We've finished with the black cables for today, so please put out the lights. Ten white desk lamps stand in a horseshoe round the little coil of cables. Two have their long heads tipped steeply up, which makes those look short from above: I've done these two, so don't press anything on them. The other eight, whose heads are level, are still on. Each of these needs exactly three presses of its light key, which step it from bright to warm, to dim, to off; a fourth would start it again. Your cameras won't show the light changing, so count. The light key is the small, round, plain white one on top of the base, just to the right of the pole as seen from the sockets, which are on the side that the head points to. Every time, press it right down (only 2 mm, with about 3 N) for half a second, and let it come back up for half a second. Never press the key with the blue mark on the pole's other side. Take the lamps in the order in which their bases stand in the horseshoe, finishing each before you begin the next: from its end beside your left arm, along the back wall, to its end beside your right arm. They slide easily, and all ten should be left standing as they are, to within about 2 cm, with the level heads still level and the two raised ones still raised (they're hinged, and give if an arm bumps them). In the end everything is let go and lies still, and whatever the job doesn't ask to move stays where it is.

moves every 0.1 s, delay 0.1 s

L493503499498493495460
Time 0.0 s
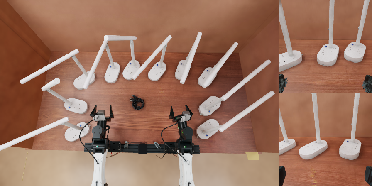C572 R560768318488505599599506512093 L442769318499506600600503501092

L485507498496487490460
L475511494495477484460
L466511491494469480460
L461510486496463478460
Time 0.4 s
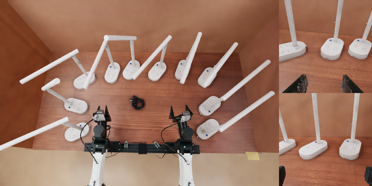C572 R560768318488505599599506512093 L440775317489514598599495512031

L457506482498459477478
L457501479501457478500
L458499477504455478500
L462500475506456480500
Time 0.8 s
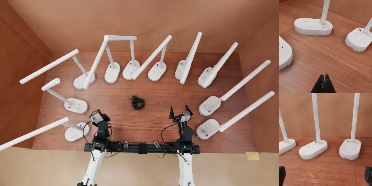C572 R560768318488505599599506512093 L430784313460533586586482547000

L465500474509456482500
L469500475511457484500
L473500476513459486500
L475502476515459487500
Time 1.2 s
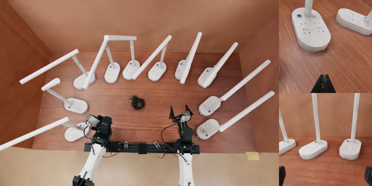C572 R560768318488505599599506512093 L420791305435546561557476579000

L476503476516459488500
L477504475516459489500
L479505475516460490500
L482503481515466492500
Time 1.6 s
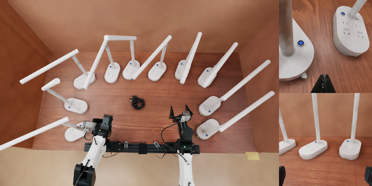C572 R560768318488505599599506512093 L412797295422554532519471594000

L486501486513473494500
L492497495511484496500
L496494502508491498500
L498493505506496499500
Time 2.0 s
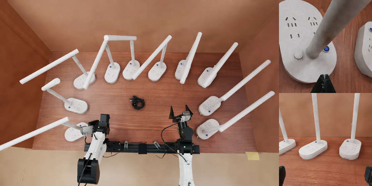C572 R560768318488505599599506512093 L407800289419557515492463593000

L499492506504497500500
L499492506504498500500
L499492507504498501500
L499493505
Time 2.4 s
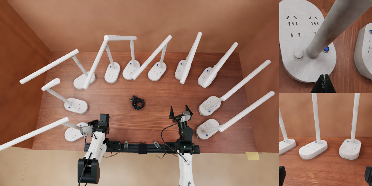C572 R560768318488505599599506512093 L407799290420557516490461591000

L499496503
L499497501
L499498500
L499498500
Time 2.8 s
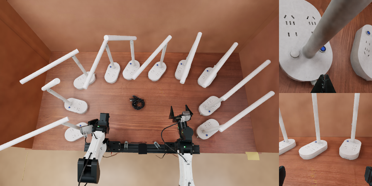C572 R560768318488505599599506512093 L407798291420557516489459591000

L499498500
hold
hold
hold
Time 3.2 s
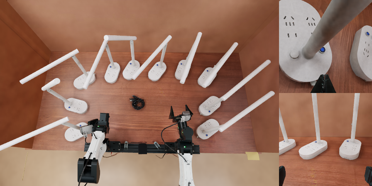C572 R560768318488505599599506512093 L407798291419556516489459591000

hold
L491507489495495499500
L483514478490490498500
L479519473488487496500
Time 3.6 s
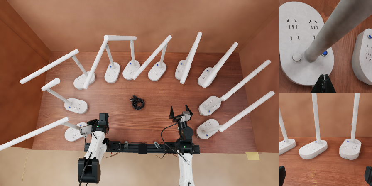C572 R560768318488505599599506512093 L405798289418556511484460590000

L481524471487489494500
L487523477489493494500
L494520483491497494500
L500516490494501495500
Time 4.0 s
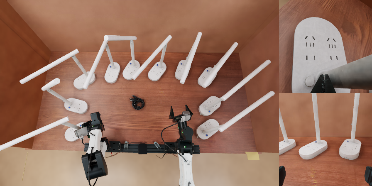C572 R560768318488505599599506512093 L397801283418557493469466589000

L503514492495502495500
L504511494497502496500
L504511494497502496500
L504510495498502496500
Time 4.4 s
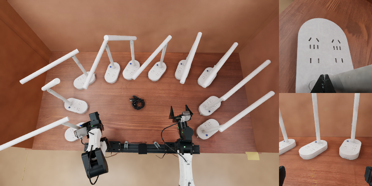C572 R560768318488505599599506512093 L396802282419558491468469590000

L504510495498502496500
L503508496499502497500
L502505498
L501502499
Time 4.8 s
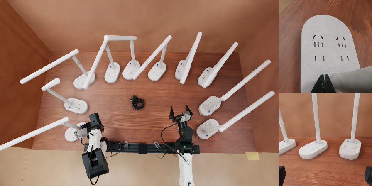C572 R560768318488505599599506512093 L397805280421560491468472591000

hold
hold
hold
hold
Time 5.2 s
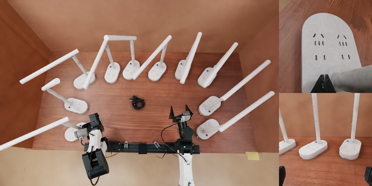C572 R560768318488505599599506512093 L397805280421561491469472591000

L499507501499499499500
L498515503497498498500
L505523498495499492500
L512527492494500487500
L512519494498500489500
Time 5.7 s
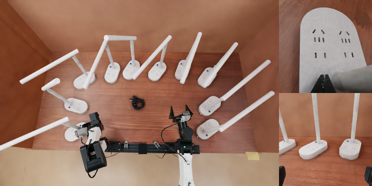C572 R560768318488505599599506512093 L396808281422561489467475591000

L511517495499500490500
L511516496499500491500
L510515496499500491500
L504497499503501499500
L499478502507501507500
L499481502506501506500
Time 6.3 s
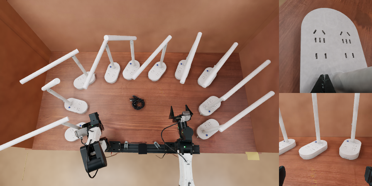C572 R560768318488505599599506512093 L397808281422561489467474591000

L497487503504500505500
L499497500498500502500
L500502499496499500500
L500509499495499498500
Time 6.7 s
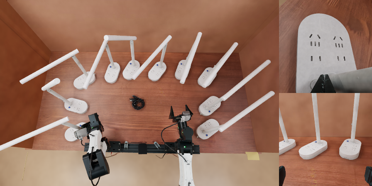C572 R560768318488505599599506512093 L396805281420560493468468589000

L500513500495499497500
L506518499496500493500
L512523495496501488500
L512519496498501489500
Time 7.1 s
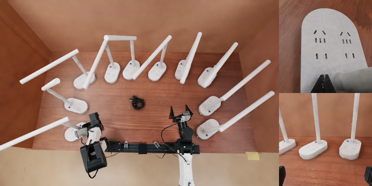C572 R560768318488505599599506512093 L396808281422561489467475591000

L511517497499500490500
L510516497499500490500
L510515498500500491500
L505497501504501498500
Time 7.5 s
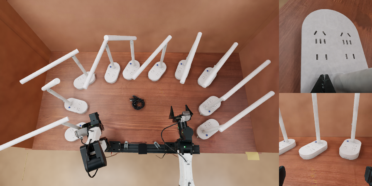C572 R560768318488505599599506512093 L396808281421561488467476591000

L499478503508501506500
L499481504507501506500
L498487503504500505500
L499498500498500502500
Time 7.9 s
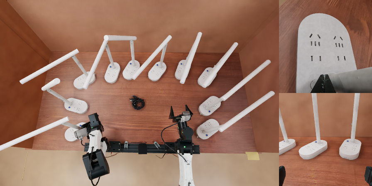C572 R560768318488505599599506512093 L396804281420560493468467589000

L499502500497499501500
L500509499495499498500
L500513500495499497500
L506519498496500493500
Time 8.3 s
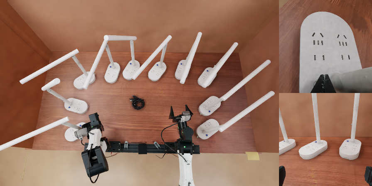C572 R560768318488505599599506512093 L397808281421561490468474591000

L512523495496501488500
L512520495498500489500
L511517496499500490500
L510516497499500490500
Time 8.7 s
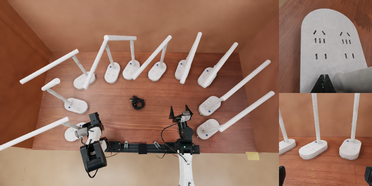C572 R560768318488505599599506512093 L396808281421561488468475591000

L510515497500500491500
L505495500504501499500
L499475503508501507500
L505474505506502509500
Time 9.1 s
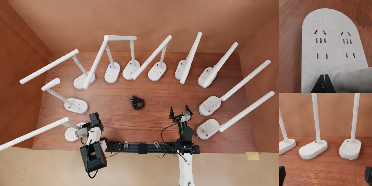C572 R560768318488505599599506512093 L397808280422561489468474591000

L509478507501502511500
L516479517496509515500
L519473531497516519500
L517473545497523517500
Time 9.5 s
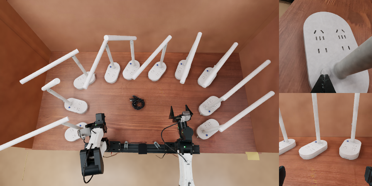C572 R560768318488505599599506512093 L404803282416553496485484598000

L513476555496526514500
L510479556492526510500
L508482553485527509500
L506484544482525509500
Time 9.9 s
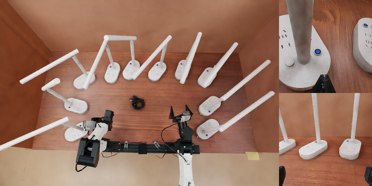C572 R560768318488505599599506512093 L408800296413547515508484598000

L505486537480523508500
L504488524484516507500
L503490515489510505500
L502492511495505503500
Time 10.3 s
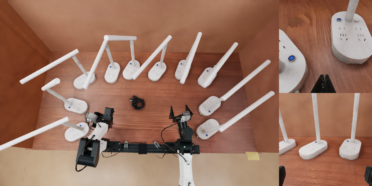C572 R560768318488505599599506512093 L410799304414545525529502596000

L502492510499503502500
L502492510
L502492510
L502493508
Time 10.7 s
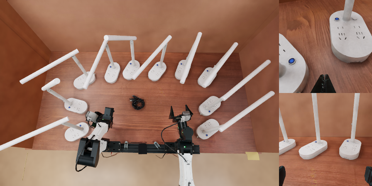C572 R560768318488505599599506512093 L410798305414545526531505595000

L501496505
L500498502
hold
hold
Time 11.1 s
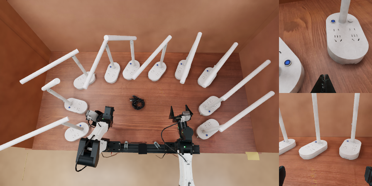C572 R560768318488505599599506512093 L410797307414544527532504595000

hold
L501499510497504501500
L501498520493509501500
L501497531487516502500
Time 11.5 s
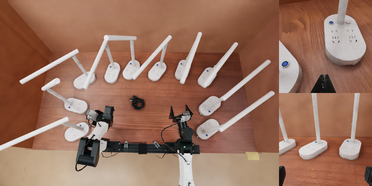C572 R560768318488505599599506512093 L411796310415543530535503594000

L501499538481521502500
L499502543475526503500
L499505546472530504500
L498506550471534506500
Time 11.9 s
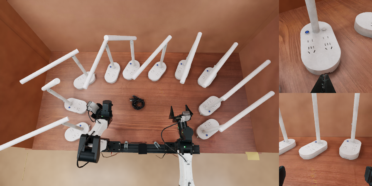C572 R560768318488505599599506512093 L411794322419543540549512586000

L498508554471538507500
L497509557471542508500
L497511560472545509500
L498512562475548510500
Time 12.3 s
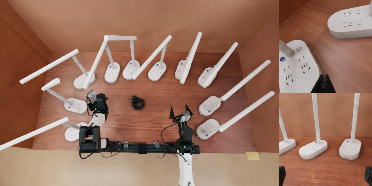C572 R560768318488505599599506512093 L408794339430547554571535561000

L499512562478549511500
L500512558481548511500
L502511555484547510500
L504509545489541508500
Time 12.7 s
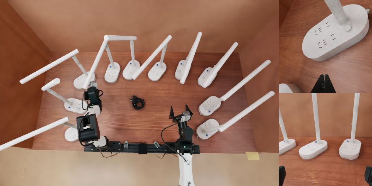C572 R560768318488505599599506512093 L403798358451554568582555515000

L505507536493535506500
L508506521495525503500
L508504511498516501500
L507503505499510499500
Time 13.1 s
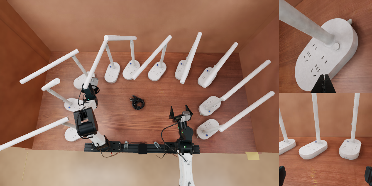C572 R560768318488505599599506512093 L404799366465556575579561491000

L505504502500507497500
L503503502500505497500
L502503501500504497500
L502502501500503497500
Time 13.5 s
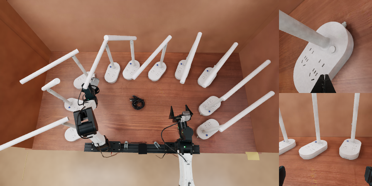C572 R560768318488505599599506512093 L404799367468556576578561487000

L502501501500502498500
hold
hold
L500502499
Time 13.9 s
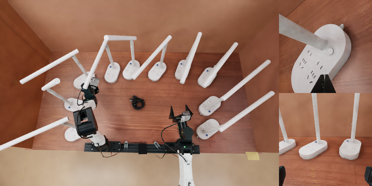C572 R560768318488505599599506512093 L405799367471557577579560486000

hold
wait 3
L496503513501499500500
L492506526502499500500
L491510534503499501500
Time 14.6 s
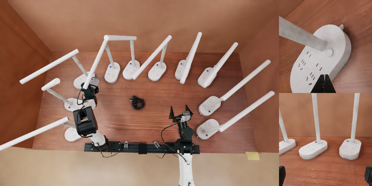C572 R560768318488505599599506512093 L404800369471557577579559485000

L492511534504499501500
L494507526503499501500
L496505519
L499499511
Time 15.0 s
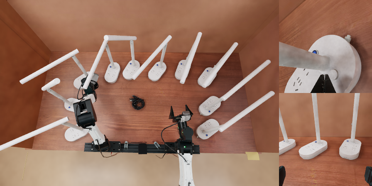C572 R560768318488505599599506512093 L401805379471556578579560486000

L500498507
L501497503
L501498503
L502498503
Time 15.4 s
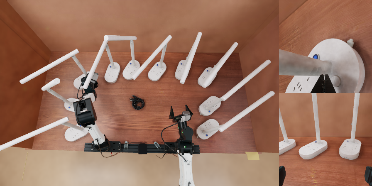C572 R560768318488505599599506512093 L401806381471556578579560486000

L502498503
L501498502
L501498502
L502499501
hold
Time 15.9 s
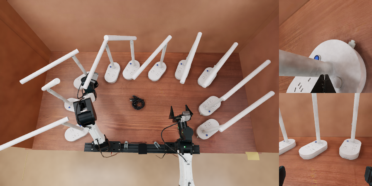C572 R560768318488505599599506512093 L401805381471555578579560488000

hold
hold
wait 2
L501515497497500499500
L502530494494500498500
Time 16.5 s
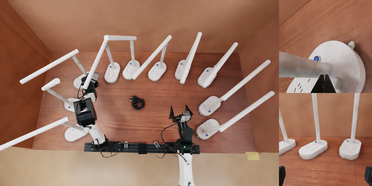C572 R560768318488505599599506512093 L401805381470554578579560488000

L503541490491500497500
L504542488491500497500
L505537487491501497500
L506537483490501496500
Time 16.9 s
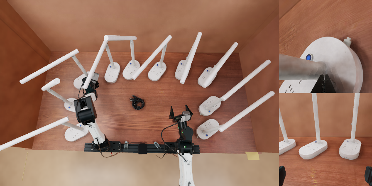C572 R560768318488505599599506512093 L401810382470555578579560488000

L506535482490501496500
L506533483490501497500
L503498491498500499500
L500462499505500502500
L501464499505501501500
L501468499505501501500
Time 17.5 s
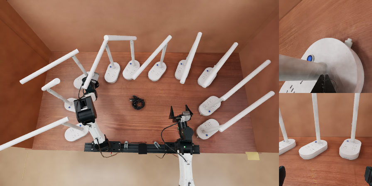C572 R560768318488505599599506512093 L401808382470554578579560488000

L502491496501501500500
L503512493496501499500
L503525491494501498500
L504537489491501497500
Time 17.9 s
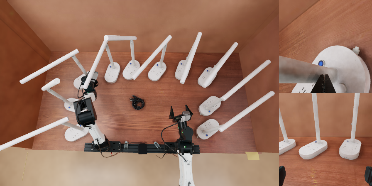C572 R560768318488505599599506512093 L400804383470552580578561490000

L506546485489501496500
L506546483489501496500
L506537484490501497500
L506537482490501496500
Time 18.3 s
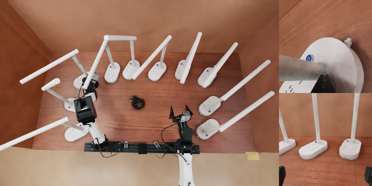C572 R560768318488505599599506512093 L401810382470555578579560488000

L506535482490501496500
L506534483490501497500
L503498491498500499500
L500462499505500502500
L501465499505501501500
L501468499505501501500
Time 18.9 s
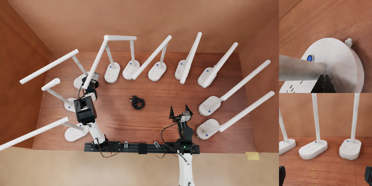C572 R560768318488505599599506512093 L401808382470554578579560488000

L502491496501501500500
L503511493496501499500
L503524491494501498500
L504536489491501497500
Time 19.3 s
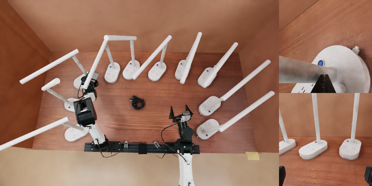C572 R560768318488505599599506512093 L400804383470552580578561490000

R499501505497500501460 L506546485489501496500
R498502510493500502460 L506547483489501496500
R496505519488500503460 L506537484490501497500
R495499525487500504460 L506537482489501496500
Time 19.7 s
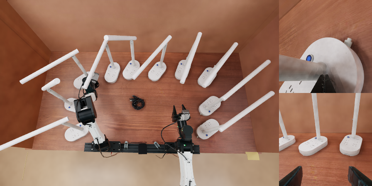C572 R559773320487514598599507512042 L401810382470555578579560488000

R494494533488501506460 L506535482489501496500
R494495538487501507478 L506533483490501497500
R492499546487502507500 L503497491498501499500
R490500552488502508500 L500461499506501502500
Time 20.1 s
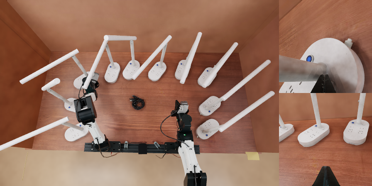C572 R557776332486532594598514510000 L401810382470555578579560488000

R488504561488502508500 L516463501504501500500
R487507566488502509500 L530467503503501498500
R485509572489503510500 L548480505500502495500
R483510575491503510500 L555488505498501493500
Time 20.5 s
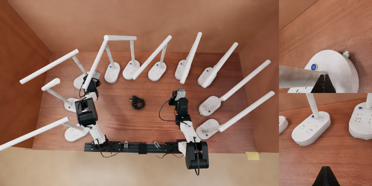C572 R555782349485548587597522505000 L407803384472554580579560487000

R482514576491502511500 L556487505498500493500
R482518574491502511500 L554479509501499493500
R482520570491502510500 L552474511503498493500
R481519566493502510500 L552474511502498493500
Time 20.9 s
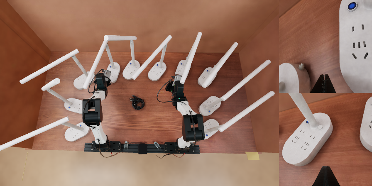C572 R551791374483557580595530498000 L428806384480562576582552479000

R482514554495501509500 L545476508502498493500
R484510543496501508500 L538477507503497494500
R488504526498500506500 L520481504503496496500
R491498515501500505500 L506484502503496498500
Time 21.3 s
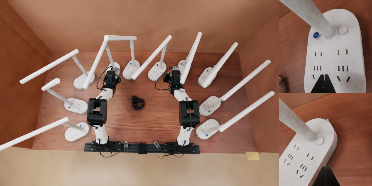C572 R548798391481562576593537493000 L447803387485564576586547478000

R492496508501499503500 L497487500502497499500
R493496507 L495488499
R493496507 L496488499
R493497506 L496488500
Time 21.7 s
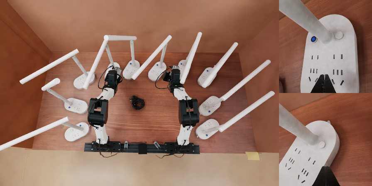C572 R548797392480562576592538493000 L447803387484564575586546479000

R494498504 L496487501
R497499503 L498487501
R499500502 L499490501
L499495501
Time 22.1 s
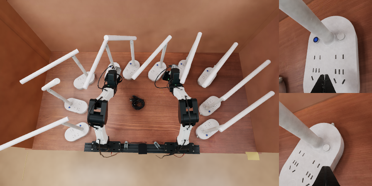C572 R546797393479561576592539495000 L447799387484563576586546480000

hold
hold
L500502499
L500502499
hold
L500502499
L500502499
L500502499
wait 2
L509503515501500500500
L518505531502501500500
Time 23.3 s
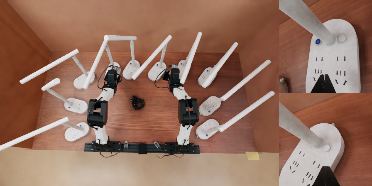C572 R546797393478561576592539495000 L447798388484562577587546481000

L517512544
L516529543499500500500
L508534531497500500500
L502531521497499500500
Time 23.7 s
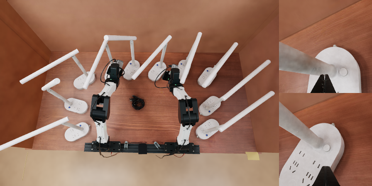C572 R546797393478561576592539494000 L451799403484558580587547483000

L501522510
L500517505
L500516502
L501517501497500500500
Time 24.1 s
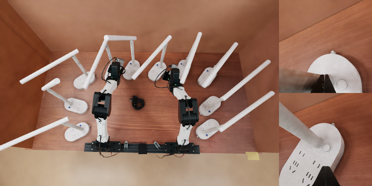C572 R546797393478561576592539494000 L451800405484558580587547483000

L501518500497500500500
L501519500497500500500
L500517499497500500500
L500510500
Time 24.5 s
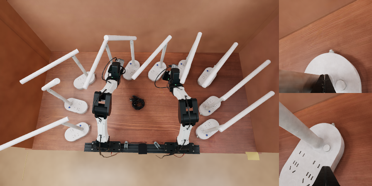C572 R546797393478561576592539494000 L451804405484560578587547482000

hold
L501498501
hold
hold
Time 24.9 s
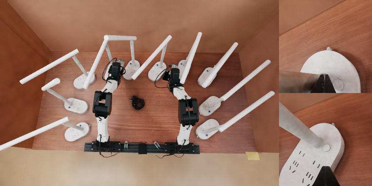C572 R546797393478561576592539494000 L451805405484560578587547482000

hold
L504500500
L508500500
L508500500
L507500500
L505501500
L503502500
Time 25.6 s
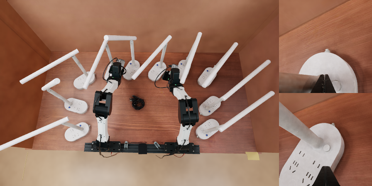C572 R546797393478561576592539494000 L452804406484560579587546482000

L502502500
L502502499
L501502499
hold
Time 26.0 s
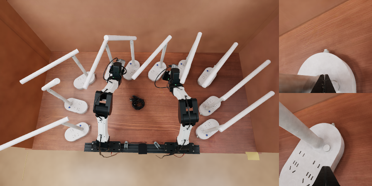C572 R546797393478561576592539494000 L453804406484560579587547482000

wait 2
L500517497496500500500
L499534494493500501500
L499544491491500501500
L499545489491500501500
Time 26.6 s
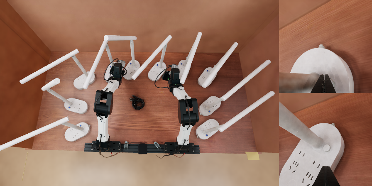C572 R546797393478561576592539494000 L453809405483562577586547481000

L499540488491500501500
L499540486491500500500
L499538485491501500500
L498536485491501500500
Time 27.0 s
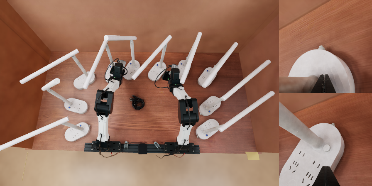C572 R546797393478561576592539494000 L453810406481561577586548483000

L500498492499501499500
L501459500506501498500
L501462500506501498500
L501464500506502498500
L501484498503502498500
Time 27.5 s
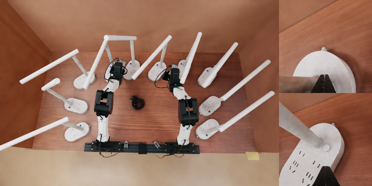C572 R546797393478561576592539494000 L453806406482560578586548484000

L501504495499502498500
L500519493496502499500
L500532491493501499500
L499544487491501500500
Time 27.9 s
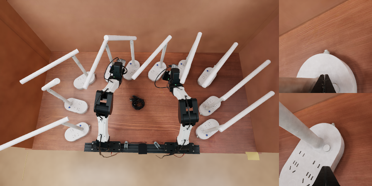C572 R546797393478561576592539494000 L453806406481560578586548483000

L498551485489501500500
L499540485491501500500
L499540485491501500500
L499538485491501500500
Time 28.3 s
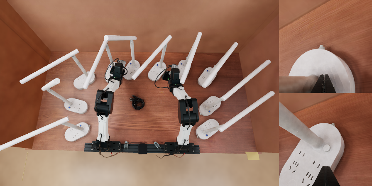C572 R546797393478561576592539494000 L453810406481561577586548483000

L499536485491502499500
L500498493499502498500
L501459500506502497500
L501461500506502497500
L501464500506502498500
L500485498502502498500
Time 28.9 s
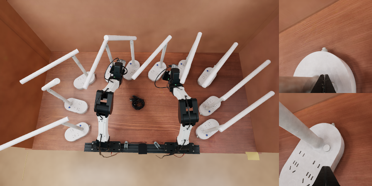C572 R546797393478561576592539494000 L453805407481559578586548484000

L500506495498501499500
L500520493496501499500
L499533490493501499500
L499546487490502500500
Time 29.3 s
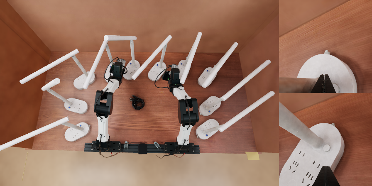C572 R546797393478561576592539494000 L453807406481560577586548484000

L499551485489502500500
L499540485491502500500
L499540485491502500500
L499538485491502500500
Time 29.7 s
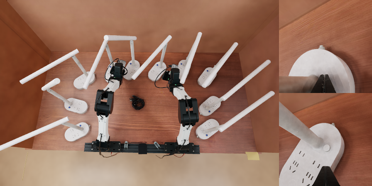C572 R546797393478561576592539494000 L453810406481561577586548483000

L499537485491502499500
L500497492499502498500
L501458500506502498500
L507454494506503498500
L513450488506504497500
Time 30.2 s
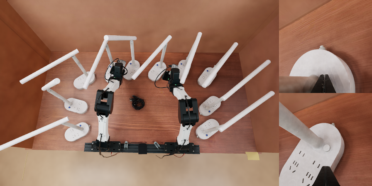C572 R546797393478561576592539494000 L453808406481561577586548484000

L520451481505506498500
L526456476504508498500
R496503512 L527460473503508498540
R492507523502500500500 L527461472503508498540
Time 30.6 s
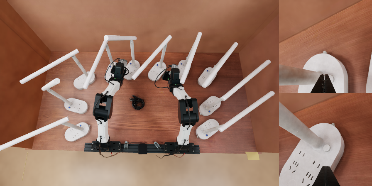C572 R546797394478561576592539495000 L459795400485558580586548481016

R490511530 L525460472503508498540
R487515529502500501500 L525460471503508498540
R488510523 L522464474503507498540
R490507516 L519468476503507498524
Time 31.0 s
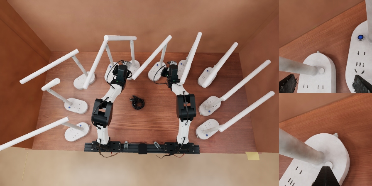C572 R544801402478560577592540495000 L466787393490557582585548477076

R494501509 L512478483502505498508
R495499505 L505486488501503498500
R496499503 L502491491
R496499502 L501492492
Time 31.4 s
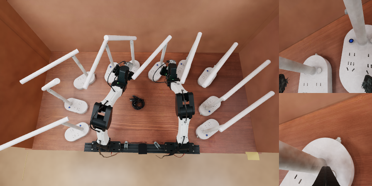C572 R543802405478559577591540496000 L470782390493555583584548475091

R496500501 L501491492
R496500501 L501491492
R497500501 L502491495
L501493497
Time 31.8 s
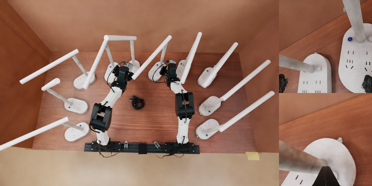C572 R542802405478559577591540496000 L470780389494555583584547474091

L501498498
hold
hold
hold
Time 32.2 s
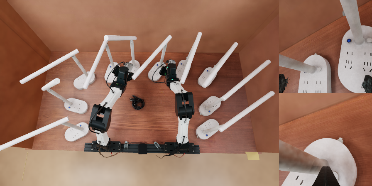C572 R542802406478559578591540495000 L470780388496555583584547474091

hold
R500516498497500499500
R500532495494500499500
R501544491492500499500
R502547488491500499500
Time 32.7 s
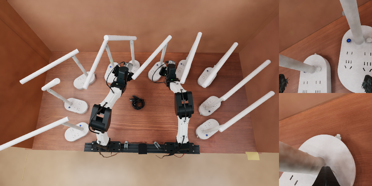C572 R542807406478560577592540495000 L470780388496555583584547473091

R502540486491500498500
R502540484490500498500
R502538483490500498500
R502535483490500498500
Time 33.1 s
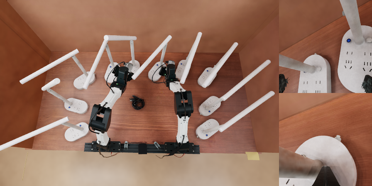C572 R542807407478559578591540495000 L470780388496555583584547473091

R501497491498500499500
R500458498505500500500
R500459498505500500500
R500463498505499500500
R500486496501499500500
R501509493497499499500
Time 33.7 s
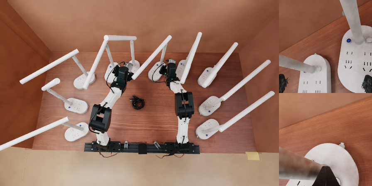C572 R542801407478557579591540496000 L470780388496555583584547473091

R501523491494499499500
R501537489492499499500
R502549485489500499500
R502552483488500498500
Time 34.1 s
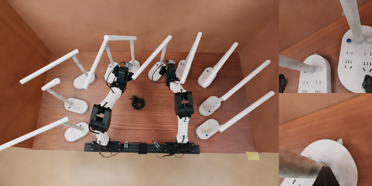C572 R542807407478560577592540495000 L470780388496555583584547473091

R502540484490499499500
R502540483490499499500
R502538483490499498500
R502536483490499498500
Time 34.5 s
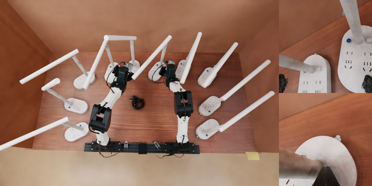C572 R542807407478559578591540495000 L470780388496555583584547473091

R501496490498499500500
R500457498506499501500
R500459497505499501500
R500463497505499500500
R500488494500499500500
R501512491496499499500
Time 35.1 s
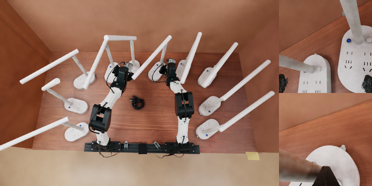C572 R542800408478556580591541497000 L470780388496555583584547473091

R501527489493499499500
R502541487490499499500
R502552484488499498500
R502555482487499498500
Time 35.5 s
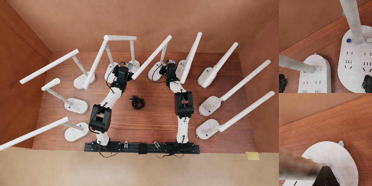C572 R542807407478560577591540495000 L470780388496555583584547473091

R502540483490499498500
R502540483490499499500
R502537482490500499500
R502535482490500499500
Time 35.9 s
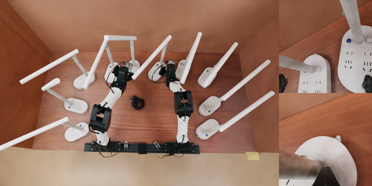C572 R542807407478559578591540495000 L470780388496555583584547473091

R501496490498499499500
R500456497506499501500
R513458494505502500500
R525462491504504500500
R541477486501507500500
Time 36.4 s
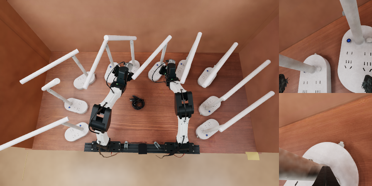C572 R542799407478555580591541497000 L470780388496555583584547473091

R554492482498510500500
R562496480497512500500
R560491481499512500500
R556486481500511500500
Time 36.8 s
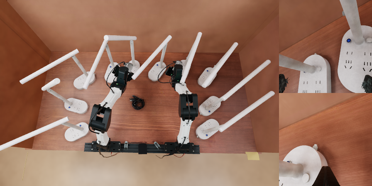C572 R557801403486559580590540486000 L470780388496555583584547473091

R555485481501511500500
R549487481501510500500
R543489482500509500500
R527490486500505500500
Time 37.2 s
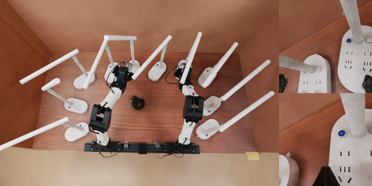C572 R575799399496559581588540475000 L470780388496555583584547473091

R514489489
R506490490
R504491491
R503491491
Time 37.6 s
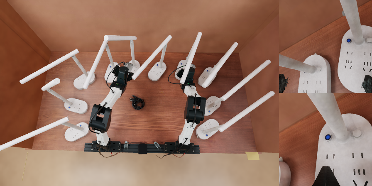C572 R578799399498559581587540473000 L470780388496555583584547473091

R503491491
R503491494
R503495496
R502501496
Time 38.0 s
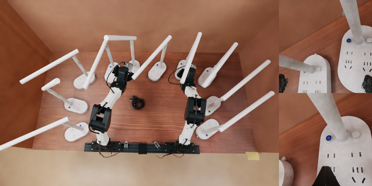C572 R579796397498558582587540473000 L470780388496555583584547473091

R501504497
R500503498
hold
hold
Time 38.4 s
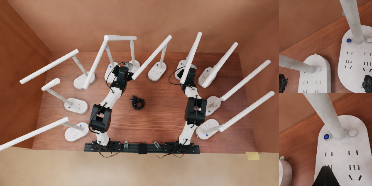C572 R579797396499558581587540472000 L470780388496555583584547473091

R511500506501500500500
R522501512502501500500
R534504524504500499500
R538508537504499499500
R525518539502498499500
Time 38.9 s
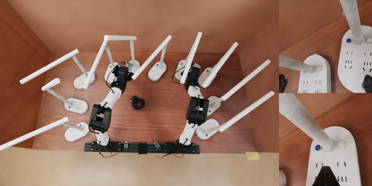C572 R588795400501556583586541471000 L470780388496555583584547473091

R511522537500497499500
R500519529499496499500
R494515523499496500500
R493511515500496500500
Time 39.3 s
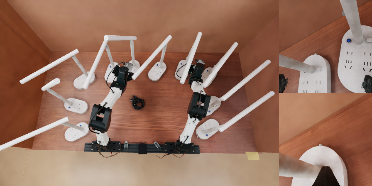C572 R595799409502556583586541471000 L470780388496555583584547473091

R493510511500497500500
R493511509
R493511508
R493511508
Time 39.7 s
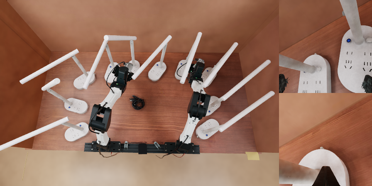C572 R595799410501555583586541471000 L470780388496555583584547473091

R493511508
R493510505
R494506503
R497501502
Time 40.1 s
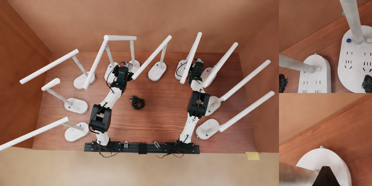C572 R594802411500556583587541472000 L470780388496555583584547473091

R500498502
hold
hold
hold
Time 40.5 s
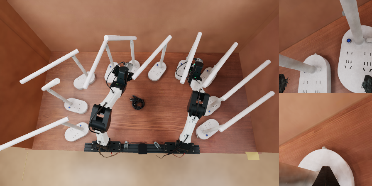C572 R594801412499556583587541473000 L470780388496555583584547473091

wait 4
R499518497497500500500
R497536495494500501500
R497547491492500501500
R497547490491500502500
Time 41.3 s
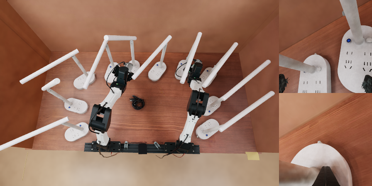C572 R593807412499558581587541472000 L470780388496555583584547473091

R497541489492500501500
R496541486491500501500
R497539485491500501500
R497537485491500501500
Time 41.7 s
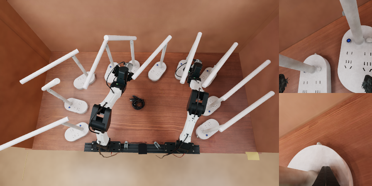C572 R593807413499557582587541473000 L470780388496555583584547473091

R498497492498500500500
R500456499506501498500
R499458499506501499500
R500461499506501499500
R499485497502501499500
R499507494498501500500
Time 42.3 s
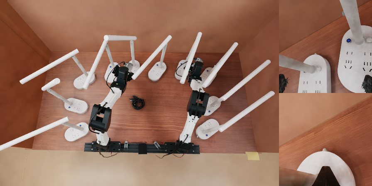C572 R594801413499555584587541474000 L470780388496555583584547473091

R498523492495501501500
R498536490492501501500
R497549487490501502500
R497554485489501502500
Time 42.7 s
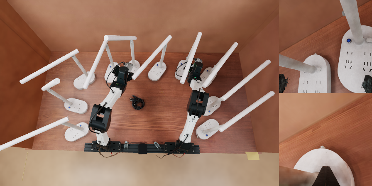C572 R593807413498558582587541473000 L470780388496555583584547473091

R497541486491501501500
R497541485491501501500
R497539485491501502500
R496537485491500502500
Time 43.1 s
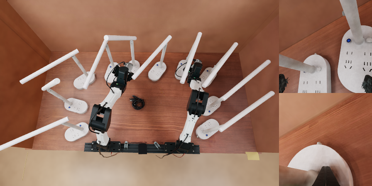C572 R593807413498557582587541473000 L470780388496555583584547473091

R498496492499501500500
R500456500506501498500
R500458499506501498500
R500461499506501498500
R499484497502501499500
R499507494498501500500
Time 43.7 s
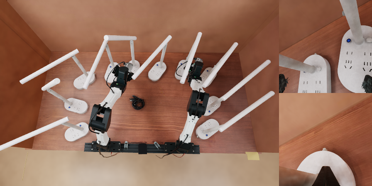C572 R593802413499555583587541474000 L470780388496555583584547473091

R498522492495500501500
R498536490493500501500
R497549487490501502500
R497554485489501502500
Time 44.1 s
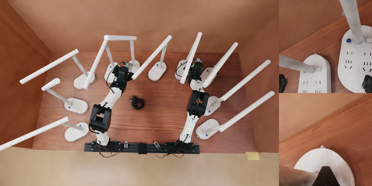C572 R593806413498557582587541473000 L470780388496555583584547473091

R497541486491501501500
R497541485491501501500
R497539485491501501500
R497537485491501501500
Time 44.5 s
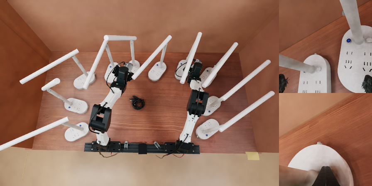C572 R593807413498557582587541473000 L470780388496555583584547473091

R498496492499501500500
R500455500506501498500
R510460489506507499500
R520466480506514499500
R535476469503521500500
R548487460499527501500
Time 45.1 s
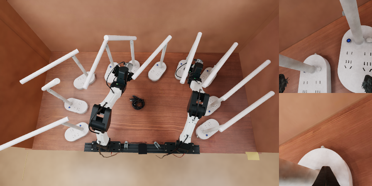C572 R595801409504555583586541469000 L470780388496555583584547473091

R555487457498530502500
R562481456499532501500
R561476456500532501500
R558478454499531501500
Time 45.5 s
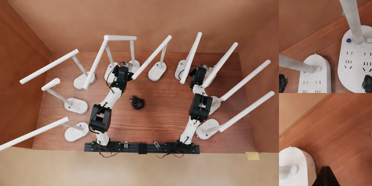C572 R608802398522559577576539448000 L470780388496555583584547473091

R551481457499528501500
R545483461500526501500
R530485472501519500500
R518486481502512500500
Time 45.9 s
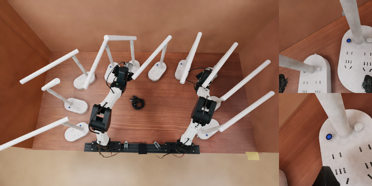C572 R622800388539562568561538430000 L470780388496555583584547473091

R510487486502508500500
R507488488502506500500
R507487488502505500500
R506487489502505499500
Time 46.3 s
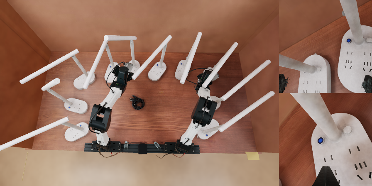C572 R624800386542562566557538427000 L470780388496555583584547473091

R506488492502504499500
R504494495501503500500
R502499497
R501502498
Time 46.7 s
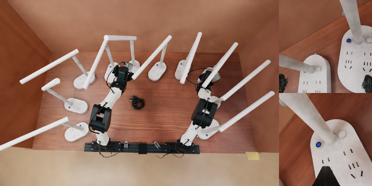C572 R626796384545561566555539426000 L470780388496555583584547473091

hold
hold
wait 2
R511501502500501499500
R523502503500503498500
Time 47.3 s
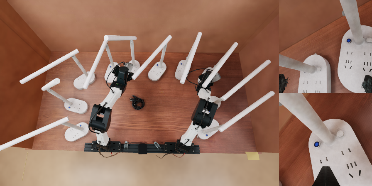C572 R626796384545561565554539426000 L470780388496555583584547473091

R538505510501504496500
R547508520501504495500
R538517527500500497500
R525521530500496499500
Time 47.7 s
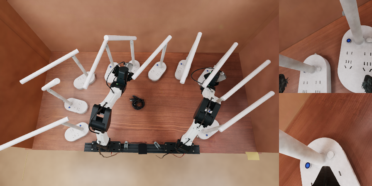C572 R640796386551558563550540423000 L470780388496555583584547473091

R511519527500493500500
R502517524500491501500
R498513517500492501500
R498511512499494501500
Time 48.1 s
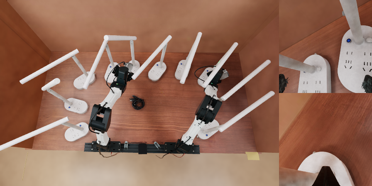C572 R643799391549558565552541425000 L470780388496555583584547473091

R499511509499496500500
R500510509499496500500
R500510509499497500500
R500510509499497500500
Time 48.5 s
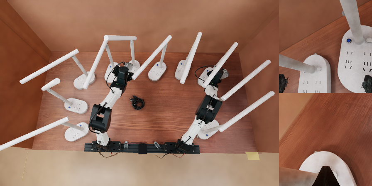C572 R643799392548558566553541426000 L470780388496555583584547473091

R499510505
R499507503
R499502502
R500499502
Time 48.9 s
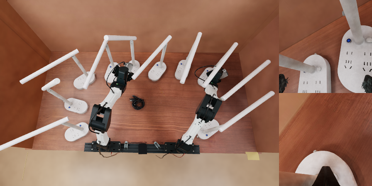C572 R643802393546559566554540426000 L470780388496555583584547473091

hold
hold
hold
hold
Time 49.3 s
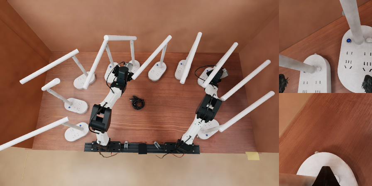C572 R643801394546558567555540427000 L470780388496555583584547473091

R498518497497500501500
R497536495494500503500
R496547492492500504500
R495548491492500504500
R494540490493500504500
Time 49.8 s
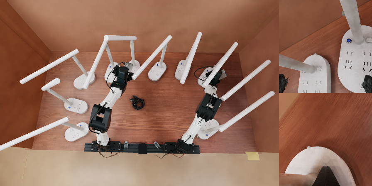C572 R643807394545561565554539426000 L470780388496555583584547473091

R493540487492500504500
R492538486492500504500
R493536486492500504500
R496496493499500500500
R499456500506500497500
R499458499506500497500
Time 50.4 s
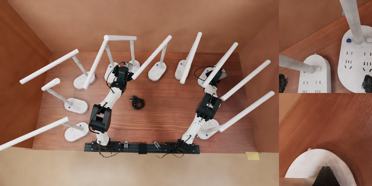C572 R643807394546560566554540426000 L470780388496555583584547473091

R499461499505500497500
R497485497502500499500
R496508495498500501500
R495524492495500503500
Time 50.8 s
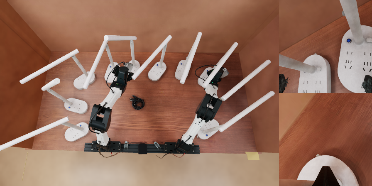C572 R644801395547557567555541427000 L470780388496555583584547473091

R495537490493500504500
R493550488491500505500
R492554486490500505500
R492541487492500504500
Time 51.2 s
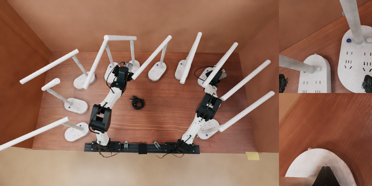C572 R643807394545561565554539426000 L470780388496555583584547473091

R493540486492500504500
R493538486492500504500
R492536487492500504500
R495496493499500501500
R499456500506500497500
R499458500506500497500
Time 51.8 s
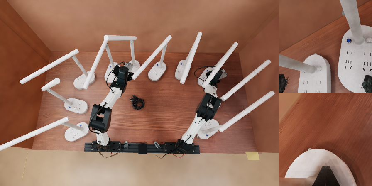C572 R643807394546560565554539426000 L470780388496555583584547473091

R499461499506500497500
R498484497502500499500
R496507495498500501500
R495523493496500502500
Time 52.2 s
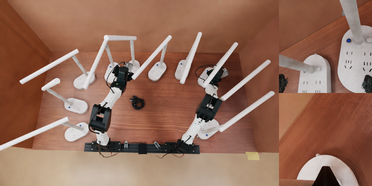C572 R644801395546558567555541427000 L470780388496555583584547473091

R495536491494500503500
R494549487491500505500
R493554485490500505500
R492541487492500504500
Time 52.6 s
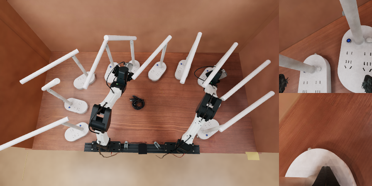C572 R643807394545561565554539426000 L470780388496555583584547473091

R492540487492500504500
R492538486492500504500
R493536487492500504500
R496496493499500501500
R499455500506500497500
R492458479500504493500
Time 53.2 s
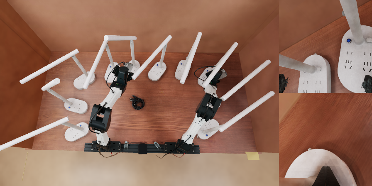C572 R643807394546560565554539426000 L470780388496555583584547473091

R486463459494508488500
R475472437485510484500
R462483428479509482500
R455486423476507481500
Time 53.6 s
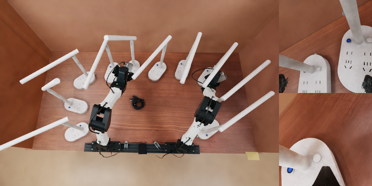C572 R637801381554563556553527420000 L470780388496555583584547473091

R457486421476505480500
R460485419477505479500
R461487417477504479500
R467488425481503480500
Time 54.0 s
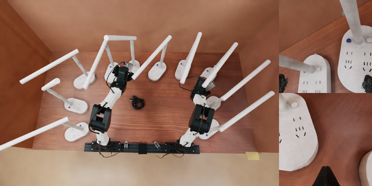C572 R617801354565567535555491417000 L470780388496555583584547473091

R474488434484503482500
R488488457491503486500
R498489476497504490500
R502491486501504494500
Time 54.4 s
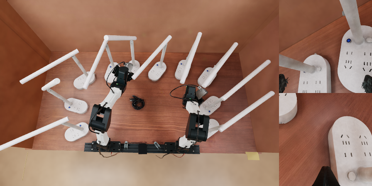C572 R610800341572564526553473420000 L470780388496555583584547473091

R501493488501503496500
R500494489501502497500
R500494490501502497500
R500495493501502498500
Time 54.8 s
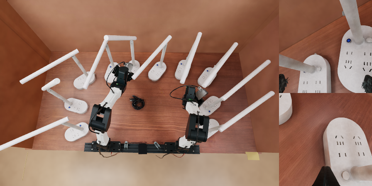C572 R611799339575562525551471419000 L470780388496555583584547473091

R499497496
R500499497
hold
hold
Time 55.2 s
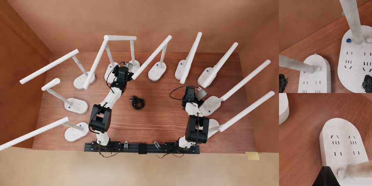C572 R611798338576561524550470418000 L470780388496555583584547473091

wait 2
R507506494502500499500
R513512487503500499500
R518516482502499499500
R521516481
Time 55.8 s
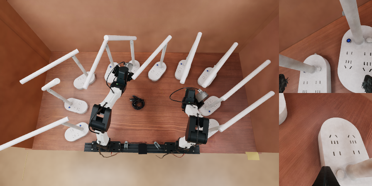C572 R613800335577558527548475416000 L470780388496555583584547473091

R515513487498497500500
R510510492498496501500
R505506498498496501500
R503504501498497501500
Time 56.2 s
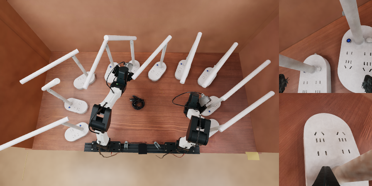C572 R617804330577558526548474416000 L470780388496555583584547473091

R501501503499497501500
R501501503
R501501503
R502501503
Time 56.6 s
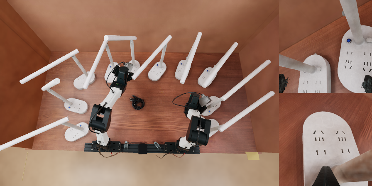C572 R617804330577558527549474417000 L470780388496555583584547473091

R501501502
hold
hold
hold
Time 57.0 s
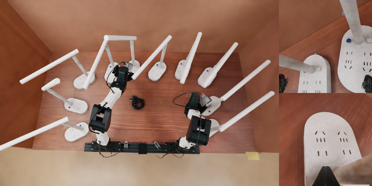C572 R618804331576558528550474417000 L470780388496555583584547473091

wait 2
R501512496496501501500
R501524492492501502500
R499532487489501503500
R497534485488500503500
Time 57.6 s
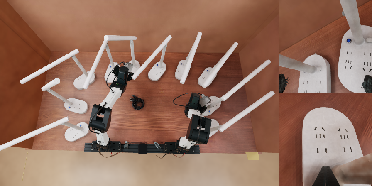C572 R618808329576561525550471418000 L470780388496555583584547473091

R496526485491500503500
R494526483490500503500
R493525484490499504500
R493524485491499504500
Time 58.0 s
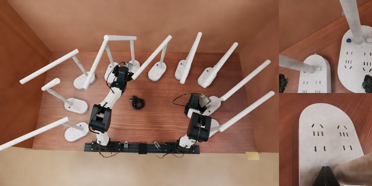C572 R619808329577559524548470418000 L470780388496555583584547473091

R496498496500499502500
R499472508509499500500
R499473508509499500500
R500480507507499499500
R499501501500500501500
R499512498496500501500
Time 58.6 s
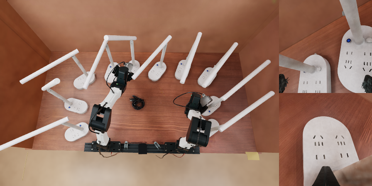C572 R618802331577557529549476416000 L470780388496555583584547473091

R498521495493500502500
R498530492490500503500
R497532489489500503500
R496532486489500503500
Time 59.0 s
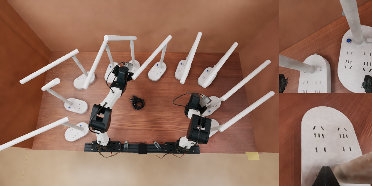C572 R618807329576560525550472418000 L470780388496555583584547473091

R496526486490500503500
R494526484490499504500
R493524485490499504500
R493523486491499504500
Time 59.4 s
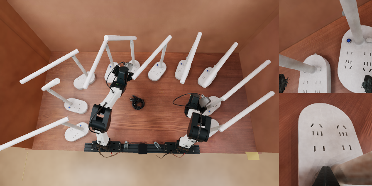C572 R619808329577559524548470418000 L470780388496555583584547473091

R496497498500499502500
R499472509509498500500
R499473509509498500500
R500480507507499499500
R499502501499500501500
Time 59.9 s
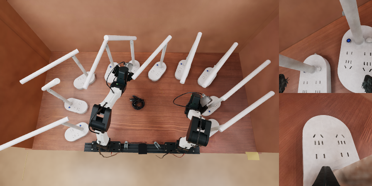C572 R618802331577557529549476416000 L470780388496555583584547473091

R499512498496500501500
R498522495492500502500
R497530492489500503500
R496533489488500503500
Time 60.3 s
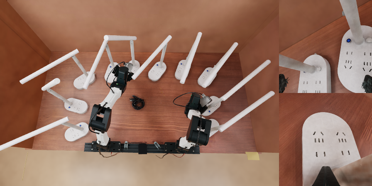C572 R618806330576559526550472418000 L470780388496555583584547473091

R496532487489500503500
R496526487490500503500
R494526485490499504500
R493524486491499505500
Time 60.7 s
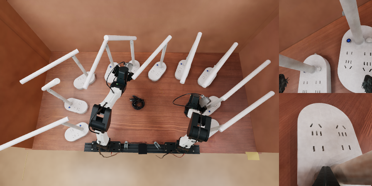C572 R619808329578559523548470418000 L470780388496555583584547473091

R493523487491499505500
R496496498501499502500
R499468511511498499500
R488467506510499500500
R478472500506500501500
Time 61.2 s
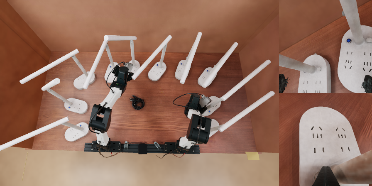C572 R618802330577557528549474417000 L470780388496555583584547473091

R472487481501503503500
R472491468501506502500
R481493456502509502500
R487496450502511502500
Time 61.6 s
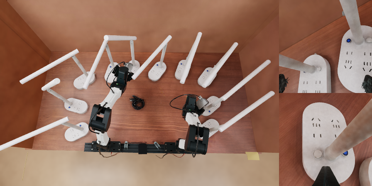C572 R609800320574562524550472418000 L470780388496555583584547473091

R492498447501512503500
R493499447501512503500
R495499455502511502500
R497500462502510502500
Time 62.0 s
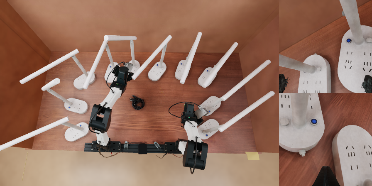C572 R606800304573566515543471415000 L470780388496555583584547473091

R499500477502507500500
R500500488502505500500
R500501494501503499500
R500501495
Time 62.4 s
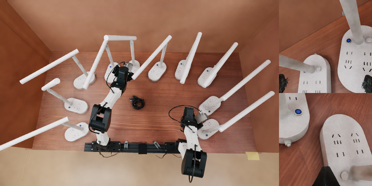C572 R605799298573567513539474412000 L470780388496555583584547473091

R501501495
R501500495
R501500496
R501500497
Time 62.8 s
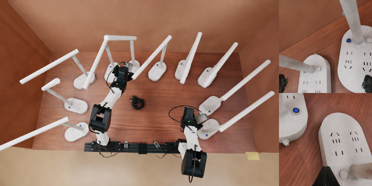C572 R605800297573567512538474411000 L470780388496555583584547473091

hold
hold
hold
hold
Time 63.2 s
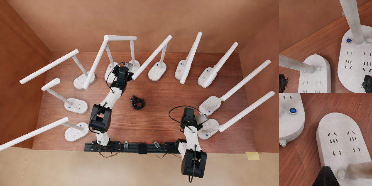C572 R605800296574566511537474411000 L470780388496555583584547473091

R502504493497502499500
R505509485495505498500
R509513479493508498500
R512513477493509498500
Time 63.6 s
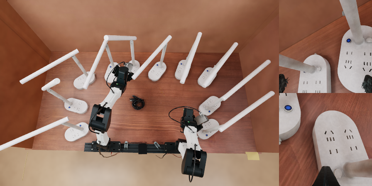C572 R606802293575566506534469411000 L470780388496555583584547473091

R511509483495508498500
R508506489497506498500
R505503495498503499500
R504502498
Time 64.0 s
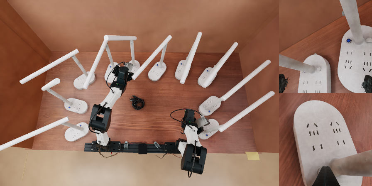C572 R609805288576565497527464411000 L470780388496555583584547473091

R503501500
R502501500
hold
hold
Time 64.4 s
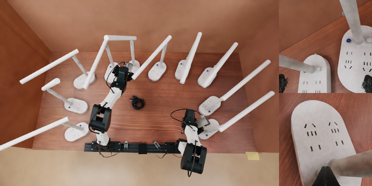C572 R609805288576565497527464411000 L470780388496555583584547473091

hold
hold
hold
hold
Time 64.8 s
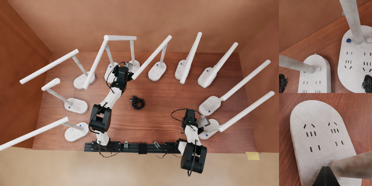C572 R609805288576565496526464410000 L470780388496555583584547473091

R502508499496500499500
R503516499492501499500
R497523493490500504500
R491524489491500509500
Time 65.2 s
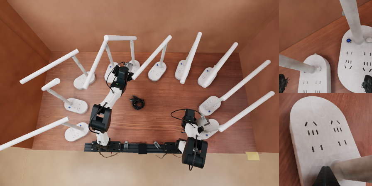C572 R610809288577563492525458413000 L470780388496555583584547473091

R490519491495499510500
R489518493497499510500
R489517494498499510500
R489517494498499510500
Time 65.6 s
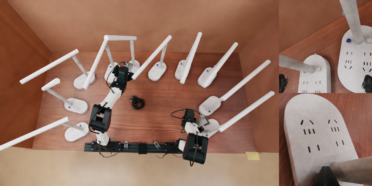C572 R611809287578562490524456414000 L470780388496555583584547473091

R494498499504500504500
R499480503509500499500
R500482505510500499500
R501488505507500498500
R500499502501500500500
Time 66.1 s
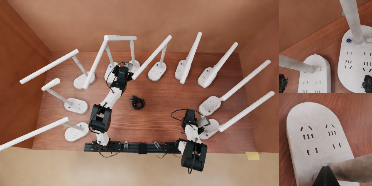C572 R610805288578562495524462411000 L470780388496555583584547473091

R500504501499500501500
R499511500496500502500
R498516499494500503500
R493522495493500507500
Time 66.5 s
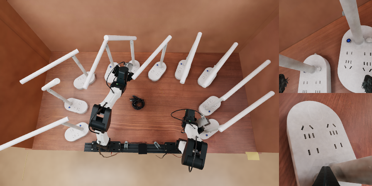C572 R610807287578562493524459412000 L470780388496555583584547473091

R488524492494499511500
R488520494497499511500
R488518495498499511500
R488517496498499511500
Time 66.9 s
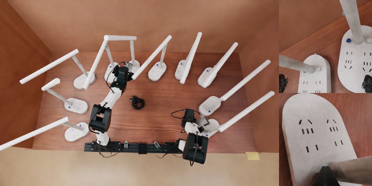C572 R611809287578561490524455414000 L470780388496555583584547473091

R488516496499499511500
R494498501505499505500
R499480505510500499500
R499482506510500499500
R500488506507500498500
R500498503501500500500
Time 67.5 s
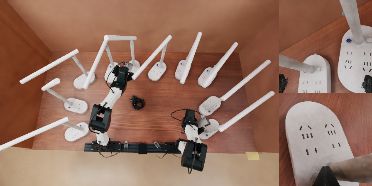C572 R610805287578562494524461411000 L470780388496555583584547473091

R500502502
R499509501497500502500
R498515502495500503500
R493521497494499507500
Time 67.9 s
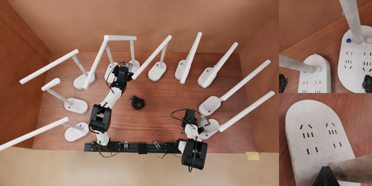C572 R610808287578562492524458413000 L470780388496555583584547473091

R488524494494499511500
R488519495497499511500
R488518496498499511500
R488517497499499511500
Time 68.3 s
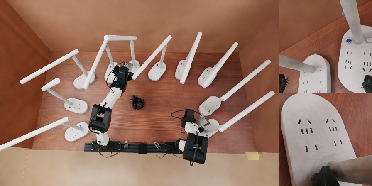C572 R611809286578561489524455414000 L470780388496555583584547473091

R488516498499499511500
R493496502506499505500
R499476506512499499500
R495473515516496498500
R491477522515493498500
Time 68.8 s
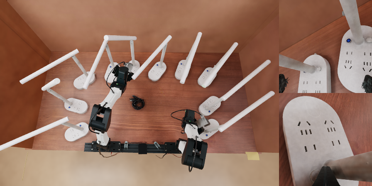C572 R610805287578562494524461411000 L470780388496555583584547473091

R484480527513489499500
R480478531515487500500
R478473535519486500540
R477471536520486501540
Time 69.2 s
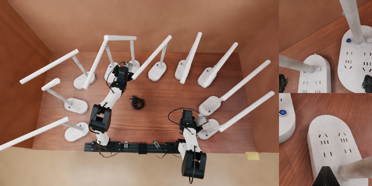C572 R606799294579560512535472410008 L470780388496555583584547473091

R475470536520486501540
R474468536520486501540
R475468534519487502540
R478468530517489502524
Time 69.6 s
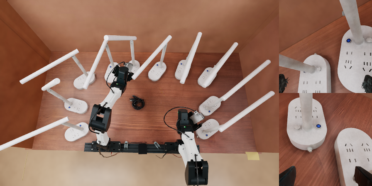C572 R598792304576555535549487414076 L470780388496555583584547473091

R485475521512493502509
R491482514508496501500
R495486510506498501500
R495487509505498501500
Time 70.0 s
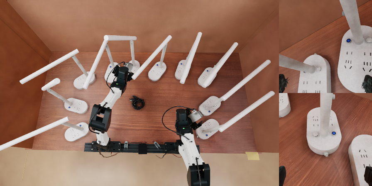C572 R595788308573552545555495416092 L470780388496555583584547473091

R495487509505498501500
R495487509505498501500
R497489507504499501500
R498494504
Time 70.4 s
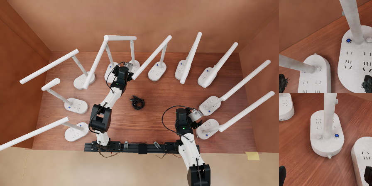C572 R594786309572551547556498417092 L470780388496555583584547473091

R499497502
hold
hold
hold
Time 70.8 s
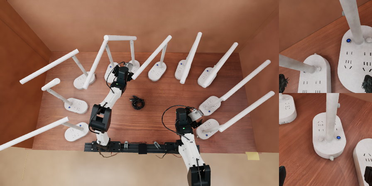C572 R594785310572550548556499417092 L470780388496555583584547473091

hold
hold
hold
hold
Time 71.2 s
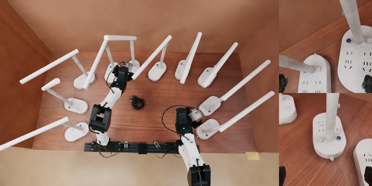C572 R594785310572550548556499417092 L470780388496555583584547473091

hold
hold
hold
hold
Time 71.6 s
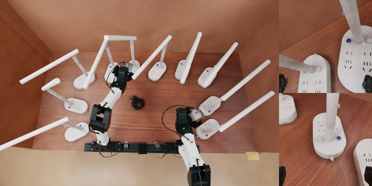C572 R594785310572550548556499417092 L470780388496555583584547473091

hold
hold
hold
hold
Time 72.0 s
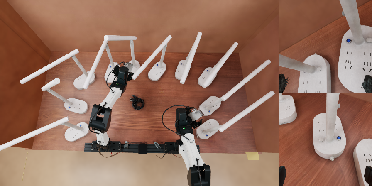C572 R594785310572550548556499417092 L470780388496555583584547473091

done
